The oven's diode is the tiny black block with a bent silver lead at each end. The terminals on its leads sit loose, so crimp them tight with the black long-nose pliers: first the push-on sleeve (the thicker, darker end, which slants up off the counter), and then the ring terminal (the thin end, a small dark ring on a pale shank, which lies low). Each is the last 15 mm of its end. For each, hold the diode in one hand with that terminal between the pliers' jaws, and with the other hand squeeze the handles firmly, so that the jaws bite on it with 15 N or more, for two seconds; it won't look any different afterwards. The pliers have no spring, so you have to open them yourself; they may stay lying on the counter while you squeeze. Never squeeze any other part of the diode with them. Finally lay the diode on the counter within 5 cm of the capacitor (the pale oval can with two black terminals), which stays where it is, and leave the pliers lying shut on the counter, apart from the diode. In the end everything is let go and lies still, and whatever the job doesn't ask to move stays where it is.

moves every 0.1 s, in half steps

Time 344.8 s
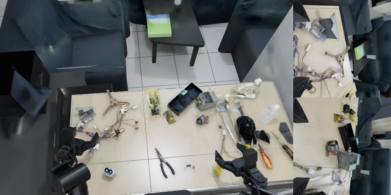C561 R591778340475554580595500530103e584772217 L429783362521558579597499475104e442777245

R496502494500502500460 L522498495500504500460
R491506487500504500460 L543498487498508500460
R487508481500506500460 L563498480498514500460
R485510479500508500460e487486459 L571498477498516502460
R482510477500508500460e491482457 L572500475498514502460
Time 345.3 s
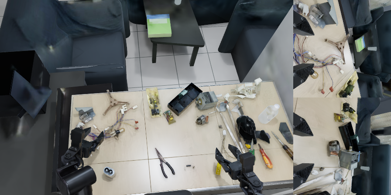C561 R589779337478554581597500526057e581771212 L439783359527558577595499468059e442777242

R491508481498504500460 L545500483498510500460e485498485
R487508483498504502461 L545502483498510500471e481496487
R487508483500506500475 L553500478498512502485
R482510477500506500488e493476454 L574500473498516502494
R487508485e514478465 L545500483498510502500
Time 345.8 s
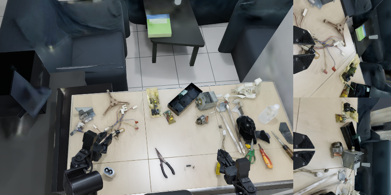C561 R585781332483554582598500520003e578767203 L455782354535560572590499457019e440777239

R493510480498504498500 L543502483498510502500
R493508480500508498500 L555502478498514502500
R482510477500508502500 L572502471498516500500
R487508485e512478469 L543502481498510500500
R489508483498504500500e518474469 L543504481498510502500
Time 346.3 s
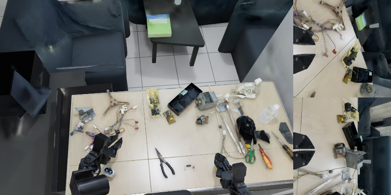C561 R583783328487554583599501515002e577762196 L468783349541561568586499449018e439777238

R495508478498506496500 L556504476498514502500
R482510475498506500500 L572504471498518500500
R487508485 L543504483500510500500
R487508485500504502500e518470471 L541504481500510502500
R489506483502506500500e523460462 L556506474498514502500
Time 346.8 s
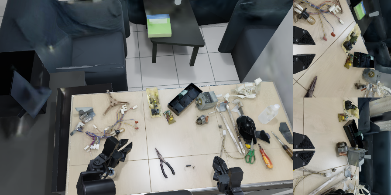C561 R581784325492553584600500509002e577756189 L481784343548562562579499439018e439777237

R486516471498506498500 L570508469498520502500
R487514481 L541502483500512502500
R487510483498504502500e519472481 L541502483500512502500
R489506483500506502500e524464476 L554506476498516502500
R482514473498506500500 L568508471498520502500
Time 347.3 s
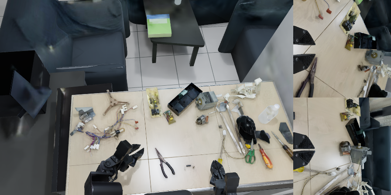C561 R579785321496553584600500505002e580748182 L494785338555563555571499430018e438776238

R487512481 L543504483500512502500e513502507
R491508491e532484496 L543506483500512502500e514504505
Re546488501 L560510474498518502500
L570512467498522502500
L541506483498512502500
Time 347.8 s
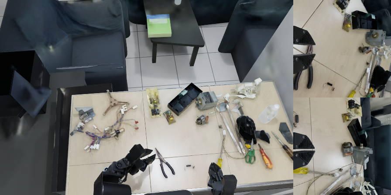C561 R577787319497554584600500503002e585744180 L508787331561565545560499420018e440777241

Re538490503 L541508483498514502500
Re553486506 L555512478500520502500e511502513
L568516471500524502500e515502515
L543510481498514502500
Re549484509 L543510483498516502500
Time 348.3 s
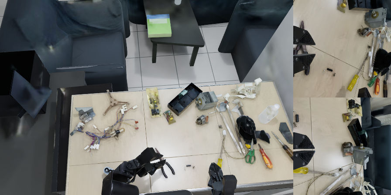C561 R577787319497554584600500503002e590742181 L519790326565567536549499413018e441777244

Re559480510 L555516480500524504500
L562518476500526504500
L557518482500526504500e514500527
Re539486509 L551518486498524502500e514498527
Re545484511 L543516491498520502500
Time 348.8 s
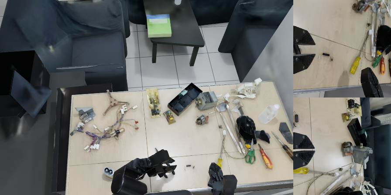C561 R577787319497554584600500503002e598739182 L534795321570569520528499404018e443776251

L530510494500516502500
L524510496502514502500
L522510498500512502500
Re529488510 L520510497500512502500
Re531488510 L516506501500510502500
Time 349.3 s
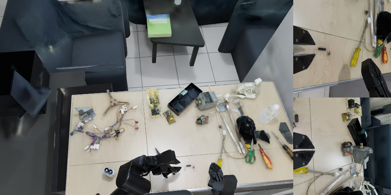C561 R577787319497554584600500503002e602738183 L539798320570570512517500401018e444776256

L512506499500508500500
L512504501500508500500
L512506499500508500500e493494521
L512504501500508502500e494492524
Re523490508 L504504504
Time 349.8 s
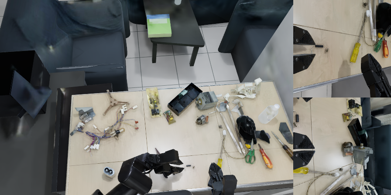C561 R577787319497554584600500503002e604737184 L543799320571571507510500401018e444775260

Re521492509
hold
hold
hold
L529504508
L551508513500502500500
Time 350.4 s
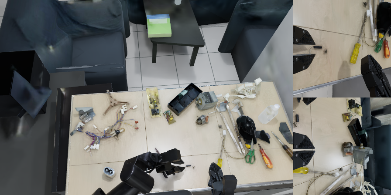C561 R577787318497554584600500503002e606736184 L546800321570571507510500400018e446774261

L553504512
L539510511
L529516510e509496513
L522518504e501496514
L508518505
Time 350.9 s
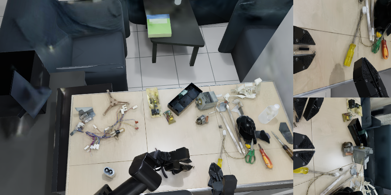C561 R577787318497554584600500503002e606736185 L554804323570571506509500400018e451774265

L502518502
L500518500
L498518498
L498516498e484496505
L498516498e480496507
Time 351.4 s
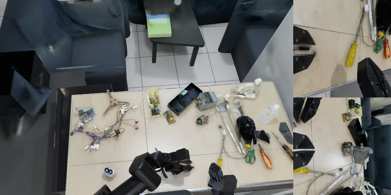C561 R577787318497554584600500503002e606736185 L555807323571570506509500400018e451774265

L494516504
L496510502
L498504500
hold
hold
hold
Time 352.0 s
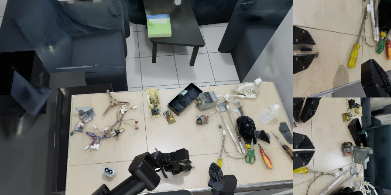C561 R577787318497554584600500503002e606736185 L554809323570571506509500400018e449774266

L498502498500500500482
L498502500500500500482
L500502500500500500488
L500502498500500500495
L500502500500500500495
L500502500500500500495
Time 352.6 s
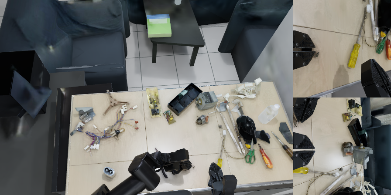C561 R577787318497554584600500503002e606736185 L554809323570571507509500400006e449774265

hold
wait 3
R486502499498496500500 L492484503494502504495
R472504496496494500500 L486468507488502507495
R456502495494490500500 L470456526489502509495
R446502496494488500500 L458450537491502509495
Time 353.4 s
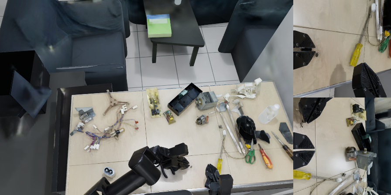C561 R572788317494558582600500507002e608738187 L550805324566575498508491401006e449770273

R452500499496490500500 L455458543493500509495
R450502497496490500500e524520534 L449470546493500509495
R446504496494488500500e527524540 L443478544493500509495
R448504496494488500500 L445482544495498508495
R450502499496490500500 L445484544494498506495
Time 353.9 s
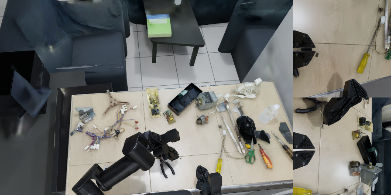C561 R561790316488562577599500515002e612743195 L537800332561579491509483402006e444763284

R446504498494488500500 L441488544492500507495
R450502497494488500500e511532543 L443490542494500506495e466464532
R452500501496488498500e511532549 L443492542494498506495e468464530
R450508499496486498500 L437494546495498508495
R452508499496488500500 L445494540495500508495
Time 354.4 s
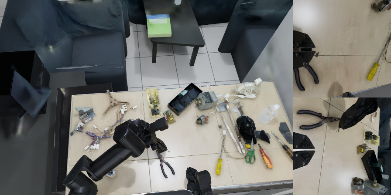C561 R550792314482567572597500524002e613751204 L523800340557581486510476403006e437756290

R454510497494488498500 L445498540493500509495
R450510497492486499500 L441502540491500509495
R454506501494488498500 L444502538493498509495
R456506505496488498500e490534553 L454508531491498511495
R456510501496488498500e496526552 L461514523487498513495
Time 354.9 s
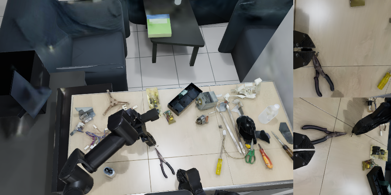C561 R539796313476572565594500535002e608761215 L509802349549584478514467407006e434748296

R464512500496488498500 L469512520487498513495
R472506500496492500500 L483504515493500509495
R478506502498494498500 L495498510
R478506500498494498500e509506537 L502496504
R478506500498494500500e517500541 L504494502
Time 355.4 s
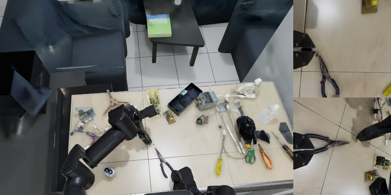C561 R533799312473575560591500541002e607765223 L505804351545585474517463409006e436745299

R484506503498494498500 L504494500e492486507
R486506499498494498500 L504494502e492486507
R484502501e510500527 L498494506
R484504499498496500500e514496529 L502496502
R486506499498494498500 L504500498
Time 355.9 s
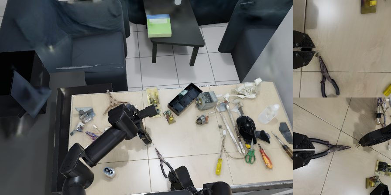C561 R530800312471576558590501544002e609765229 L505804351545586474517464408006e435743300

R492502501 L504500498
R494500500
R496498500e507496510
Re509496507
hold
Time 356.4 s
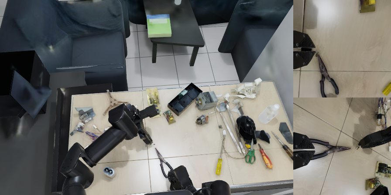C561 R529801312471577557589500545002e610765232 L505804351545585474516463408006e435743300

hold
hold
R491508513
R486516525
R484516527
R487510519
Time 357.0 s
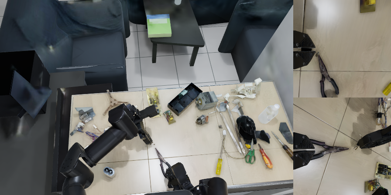C561 R527803316471577557589500545002e608767234 L505804351545585474516463408006e435743300

R493512511
R498516502
R500518498e514492503
R502518496
R502516498
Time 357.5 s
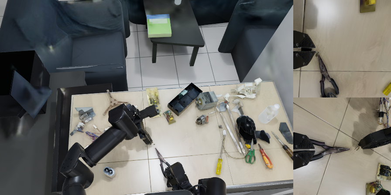C561 R526806317471576558589500545002e609766235 L505804351545585474516463408006e435743300

R500514498
R500514498
R500512496
R502506498
R502504498
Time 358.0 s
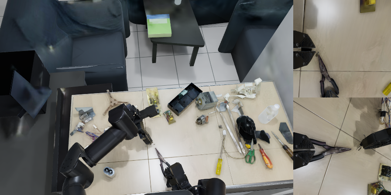C561 R526808317471576558589500545002e609766235 L505804351545585474516463408006e435743300

hold
hold
R502502498498502500535
R500502498498502500535
R500500500500502500527
R502500502500502500510
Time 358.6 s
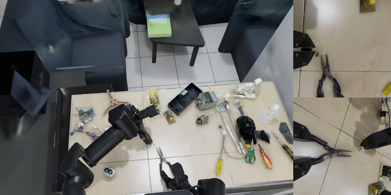C561 R526809317471577557589501545034e609766235 L505804351545585474516463408006e435743300

hold
R502500500
R502486500
R502472500
R498474504
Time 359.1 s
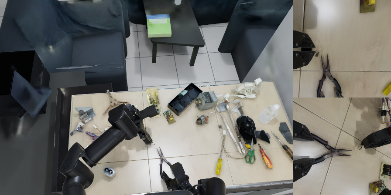C561 R527807316472577557590500544036e608766235 L505804351545585474516463408006e435743300

R496482506
R496492502
R496494502
R496494502
R496494502
R496494500
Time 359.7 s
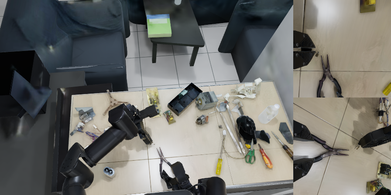C561 R526805317472577557590500544036e608767235 L505804351545585474516463408006e435743300

R496496500
hold
hold
hold
hold
R498502506500514500540 L506502502500504500495
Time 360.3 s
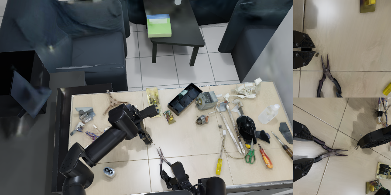C561 R526805317473577558591500542040e607767235 L505804351545585474516463408006e435743300

R497502512500528500540 L512504501500510500495
R486508507498518502540 L516508501500514500495
R484512507498506502532 L518512501500514500495
R494516506500500500521 L512512501500510500495
R496518502500500500512 L510508499
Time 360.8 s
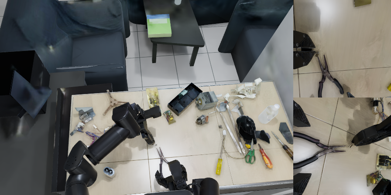C561 R525806320479576561595500533091e600771233 L508806351543585470507464407006e438742302

R500518498 L506504500500504500495
R500518496 L506504500e501486508
R500518496 L504504502e501484510
R500518494 L498504506500504502495
R500518494 L500504504
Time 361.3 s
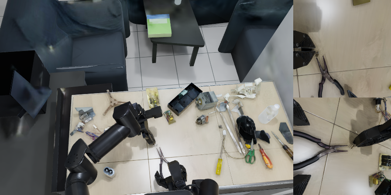C561 R525810320479576561595500532095e601770233 L509807352542585469505463407006e439740303

R500514494 L504502500
R502508496 L504500498
R500504496
R500504498
R500504498
R500504498
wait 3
L502502494
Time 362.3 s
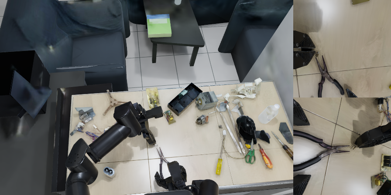C561 R525811320479577561595500533095e602770233 L510808351541585468504463407005e440740303

L503504490
L503506488
L500506494
L500504494
L501502492
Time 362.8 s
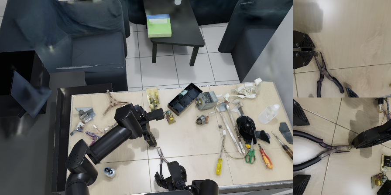C561 R525811320479577561595500533095e602770233 L511808349541585468504463407005e439741302

L501502490
L500502494
hold
hold
L498502502
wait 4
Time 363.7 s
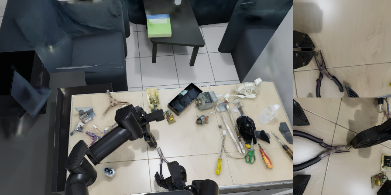C561 R525811320479577561595500533095e602770233 L511808348541585468504463407005e439742302

R500496500500500500460
R500490500500500500460
R502492500500500500460
R500492504500500500460
R500494504500500500460
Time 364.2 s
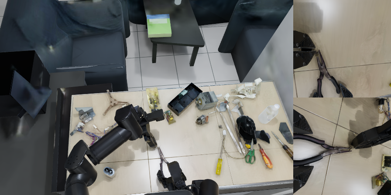C561 R525811319479577560594500533066e601770233 L511808348542585468504463407005e439742302

R500496504502500502460
R500496504502500502460
R500496504
R500496504
R500496504
R500496504
R500496502
R500496502
hold
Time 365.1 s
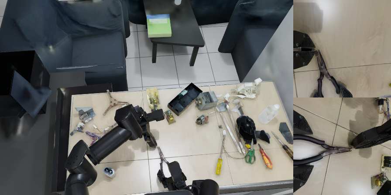C561 R525810319478577560594500533064e602770233 L511808348542585468504463407006e439742302

hold
hold
hold
hold
hold
L500502496
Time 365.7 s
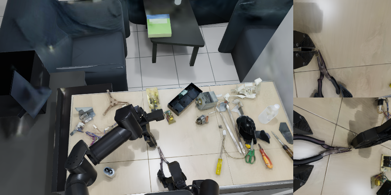C561 R525810319478577560594500533064e602770233 L511808348542585469505464407006e439742302

L500502496
L500502496
L500502496
L500502496
L500502496
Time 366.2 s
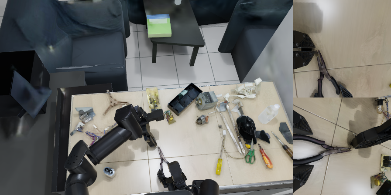C561 R525810319478577560594500533064e602770233 L511808348542585469505464407006e439742302

L500502496
L500502496
L500502496
L500502496
L502502496
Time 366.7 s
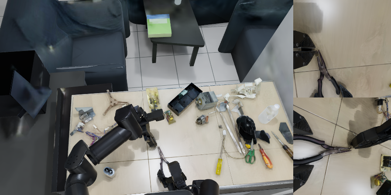C561 R525810319478577560594500533063e602770233 L511808348542585469505464407006e439742302

L502502496
L500502496
L500502496
L502502496
L502502496
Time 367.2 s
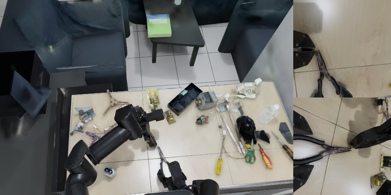C561 R525810319478577561594500533063e602770233 L511808348542585469505464407006e439742302

L500502496
L500502496
R500500500500500500514 L502502494
R500500500500500500513 L502502494
R502476494500500500511 L500502496
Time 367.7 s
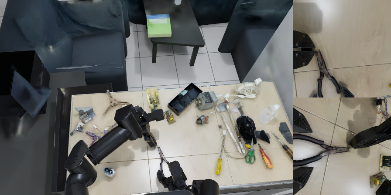C561 R525809319479577561594500533072e602770233 L511808348542585469504464407006e439742302

R503456488500500498505 L500502496
R501466492 L500502496
R500490498
hold
R500504496
R500504496
R500504496
R500502496
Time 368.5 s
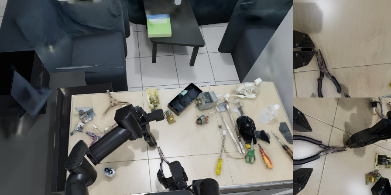C561 R525804319479576561595500532075e600771233 L511808348542585469504464407006e439742302

R500502498
hold
hold
R501500492498502500460
R503498486498504500460
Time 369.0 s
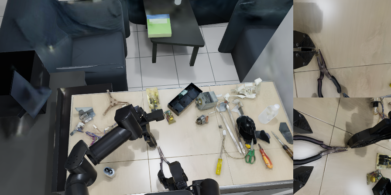C561 R526804318480577561595500532068e600771233 L511808348542585469504464407006e439742302

R501500492500502502460
R500504498500500502460
R502512498500500500468
R500514498500500500479
R500518496498500500492
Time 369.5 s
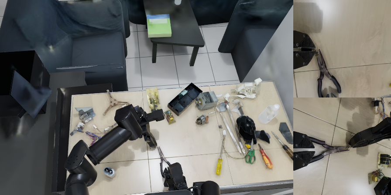C561 R526806317480577561595501531004e601770230 L511808348542585468504464407006e439742302

R500516498
R500514498
R500514498
R500514498
R500508498
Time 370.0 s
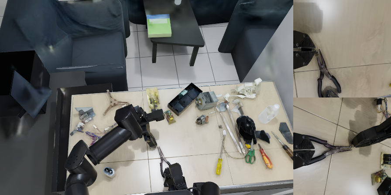C561 R526808317480577561595501531002e602769230 L511808348542585468504463407006e439742302

R500504498
hold
hold
R500502498500500500536
R500500498500500500536
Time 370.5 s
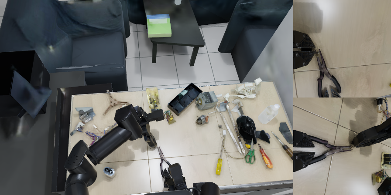C561 R526809317480577561595501531018e602769230 L511808348542585468504463407006e439742302

R500500498500500500527
R500500500500500500510
R500498500
hold
R500484500
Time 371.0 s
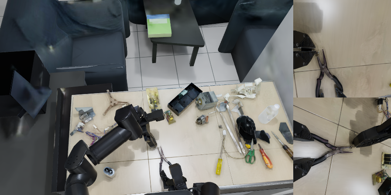C561 R526809316480577560595501531036e602769230 L511808348542585468504463407006e439742302

R500470502
R501474508
R501488510
R502496504
R502498504
R502498504
R502498504
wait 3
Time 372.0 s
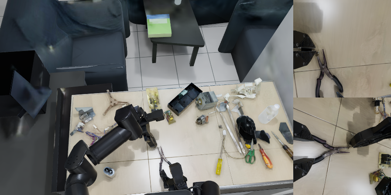C561 R526805316480577561595501531036e600770230 L511808348542585468504463407006e439742302

hold
R497498508500504500540 L495498514
R495500516502508500540 L490498531
R491506519500506500540 L498496534508498495495
R491510515498502500534 L510492523513494491495
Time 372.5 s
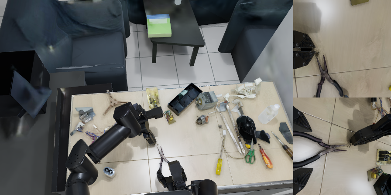C561 R526805319482576562596500527074e597771231 L510809352542585469504464407005e440741303

R493526509500498500522 L523490514521490485496
R496542502500498500513 L529490514527486480496
R499534492 L533494508529486480496
R499518490 L532500502529484480496
R498506494 L532502496527486482496
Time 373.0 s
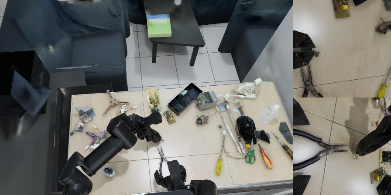C561 R525810321482576562596500527097e599771232 L518807356558582499513490401005e432752292

R498504494 L526506492521488487496
R500504494 L522504493517490489495
R500504496 L514500495510494493496
R500504496 L505498492
L504496494
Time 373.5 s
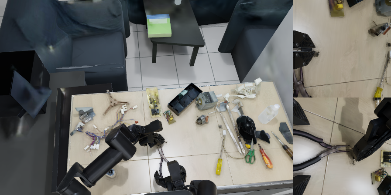C561 R525811321482577562596500528097e599771232 L522809354562578510519498402005e431759284

L503496492
L501496492
L501496492
L502496496
hold
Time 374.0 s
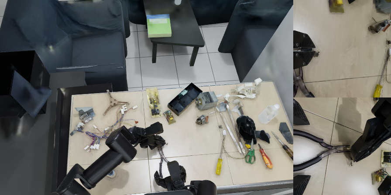C561 R525811320482577562596500528097e599771232 L522809352562578510519498402006e431759283

L500496502
L498496502
L498496502
L500496504
L500496502
hold
L502498502498500506495
L502498502497500514495
L506496502499500510495
L504496502
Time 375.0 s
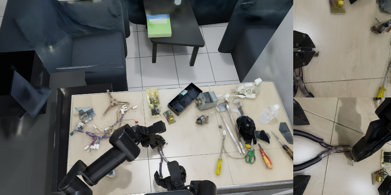C561 R525811320482577562596500528097e599771232 L522808353557581510520498402006e432758286

hold
hold
R500496500500500500460
R500490500500500500460
R500492502500500500460
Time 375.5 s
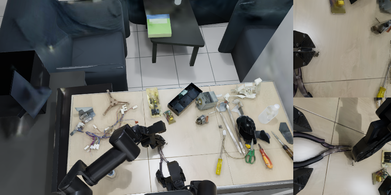C561 R525811320482577561596500528075e599771232 L522808353557581510520498402006e432758286

R498494504500500500460
R500496506502502500460
R500496506502502500460
R500496504500500500460 L502500496
R500496504500500500460 L502502496
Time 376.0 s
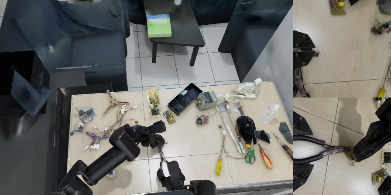C561 R525810320482577561596500528061e598771232 L522808353557581511520499402005e432758286

R500496504 L502500496
R500496504 L504500496
R500496504 L504500496
R500498504 L502500498
R500498504 L504500496
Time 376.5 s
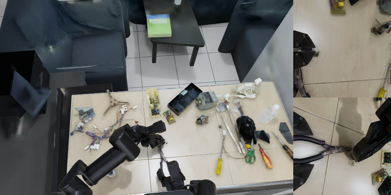C561 R525810320482577561596500528061e598771232 L522808353557582511520499402006e432758286

R500496504 L504500496
R500496504 L502500498
R500498504 L502500498
R500498504 L502500496
R500496504 L502500496
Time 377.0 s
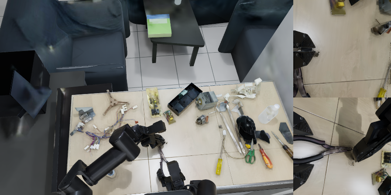C561 R525810320482577561596500528061e598771232 L522808353557582511520499402006e432758286

R500496504 L502500498
R500496504 L502500498
R500498504 L502500498
R500498504 L502500498
R500496504 L502500496
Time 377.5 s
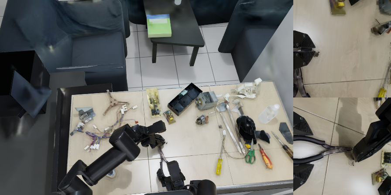C561 R525810320482577561596500528060e598771232 L522808353557582511520499402006e432758286

R500496504 L502500496
R500498504 L502500498
R500498504 L502500498
R500496504 L502500498
R500496504 L502500498
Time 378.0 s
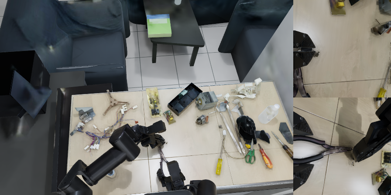C561 R525810320482577561596500528060e598771232 L522808353557582511520499402006e432758286

R500498504 L502502496
R500498504 L502500496
R500496504 L502500498
R500496504 L502500498
R500498504502500500516 L502500498
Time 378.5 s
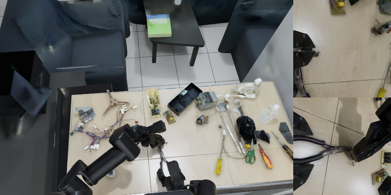C561 R525810320482577561596500528061e598771232 L522808353557582511520499402006e432757286

R500498504502500500516 L502500500
R500496504502502500514 L499500512
R500498500500500500506 L488498533
L480484533500506500495
L478472526496512498495
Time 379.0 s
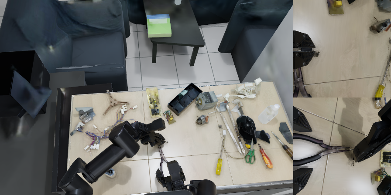C561 R525810321482577562596500528075e598771232 L522807354559581505515495401006e432755288

L451468515496514500495
L432468505494516500495
L426474501494514500495
L426482497496512500495
L425488487496512500495
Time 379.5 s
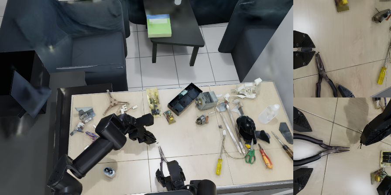C561 R525810320482577562596500528075e598771232 L508801351560579490499488401006e422749289

L425490485496510502495
L427492483496508502495
L426494479496510500495
L428496479496508502495
L426502477496508502495
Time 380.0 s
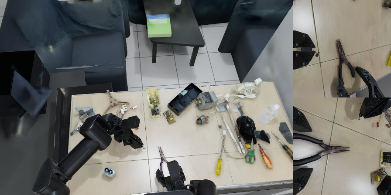C561 R525810321482577562596500528075e598771232 L492799344558579479488483402006e412744284

L428502473496510500495
L428506475496508502495
L430508473496508502495
L432508473494510502495
L434512474494508502495
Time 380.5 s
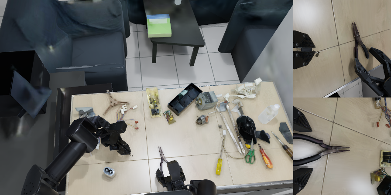C561 R525810321482577562596500528075e598771232 L477800335555577469477478405006e404741279

L457508487
L465510488498504502495
L467510488498508502495
L465512490498506504495
L472510494498504504495
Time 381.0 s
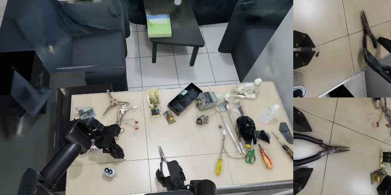C561 R525810321482577562596500528075e598771232 L469802331553577463472475408006e402740277

L476508496
L480506497500502502495e488482503
L482506499e488478505
L480504503500500502495
L480502505500500502495
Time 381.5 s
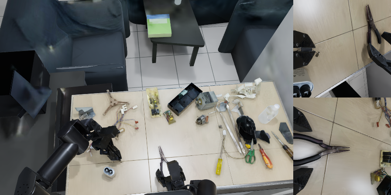C561 R525810321482577562596500528075e598771232 L466804329551576460469473409006e400737277

L484504501500502502495
L486502503
L490502505
L492500505e494488502
L494500506e496488502
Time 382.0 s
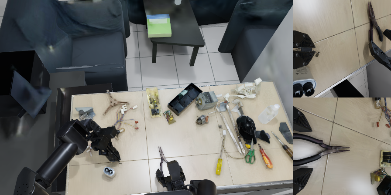C561 R525810321482577562596500528075e598771232 L465804328551576459468472409006e400737277

L493498509
L495498508
L494500506
L496500506
L498500504
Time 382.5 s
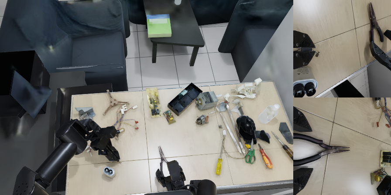C561 R525810321482577562596500528075e598771232 L464804329551576459469473409006e399736277

hold
hold
hold
hold
R500500500500500500460 L492508495
R500500500500500500460 L485512489
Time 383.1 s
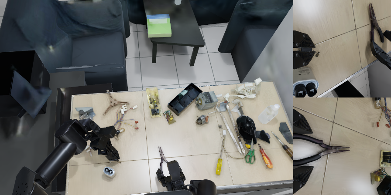C561 R525810321482577562596500528068e598771232 L464804329551577460469473409006e399736277

R500500500500500500460 L483514485
R500500500500500500460 L487512485
R500500500500500500460 L491510487
R500500500500500500460 L493510488
L497506492
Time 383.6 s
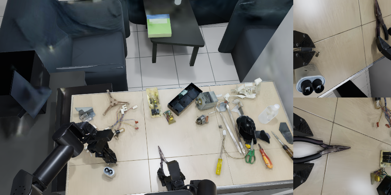C561 R525810321482577562596500528056e598771232 L460807326550577460469473409006e397735274

L500508494e496490504
L502510494e498490504
L498510496
L500506498
L500504498
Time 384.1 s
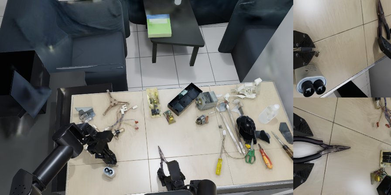C561 R525810321482577562596500528056e598771232 L460809326550577460469473409006e397734274

hold
hold
hold
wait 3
R500498500500500500524 L502500498500500500514
R500496500500500500524 L502500498500500500511
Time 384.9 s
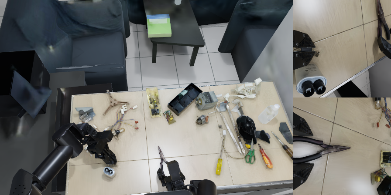C561 R525810320482577562596500528064e597772232 L460808326551576460469473409009e397734275

R502468496500500500521 L487476509500500500509
R502442494500502500509 L471454522
R502418498 L468436530
R502408498 L476434530
R502440506 L483448521
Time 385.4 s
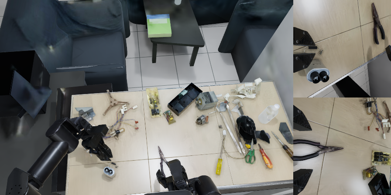C561 R525795318482577561596500528078e590774235 L455798329550576459469472409015e396731275

R501478512e528494528 L491464515
Re548486525 L495474508
L494478506e494476506
L494480506e495476508
L491482509
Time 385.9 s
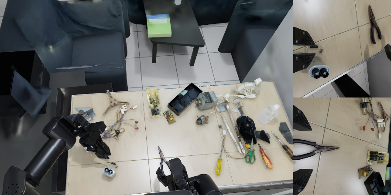C561 R525793319482576562596500528078e594773238 L454794330550576459469472409015e395727276

Re517494507 L495480510
Re519494509 L496482506
L498486504
L498492504
L498492502e498488504
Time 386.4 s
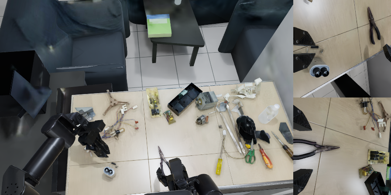C561 R525793319483577562596500527078e596773239 L453792331550576460469473409015e394726276

L500492502e498488504
L498494504
L500494504
hold
hold
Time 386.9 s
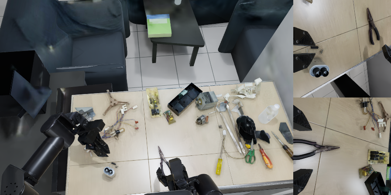C561 R525793319483577562596500527078e596773240 L453791331551577460469473409015e394725276

hold
hold
hold
hold
hold
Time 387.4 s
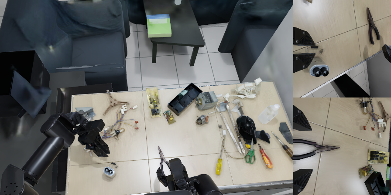C561 R525793319483577562596500527078e596773240 L453791331551577460469473409015e394725277

hold
hold
hold
hold
hold
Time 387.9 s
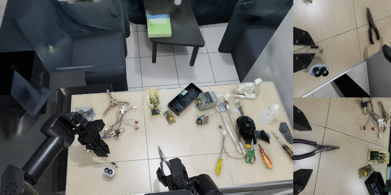C561 R525793319483577562596500527078e596773240 L453791331551577460469473409015e394725277

hold
hold
hold
hold
hold
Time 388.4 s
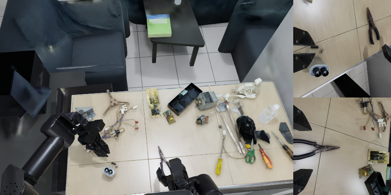C561 R525793319483577562596500527078e596773240 L453791331551577460469473409015e394725277

done
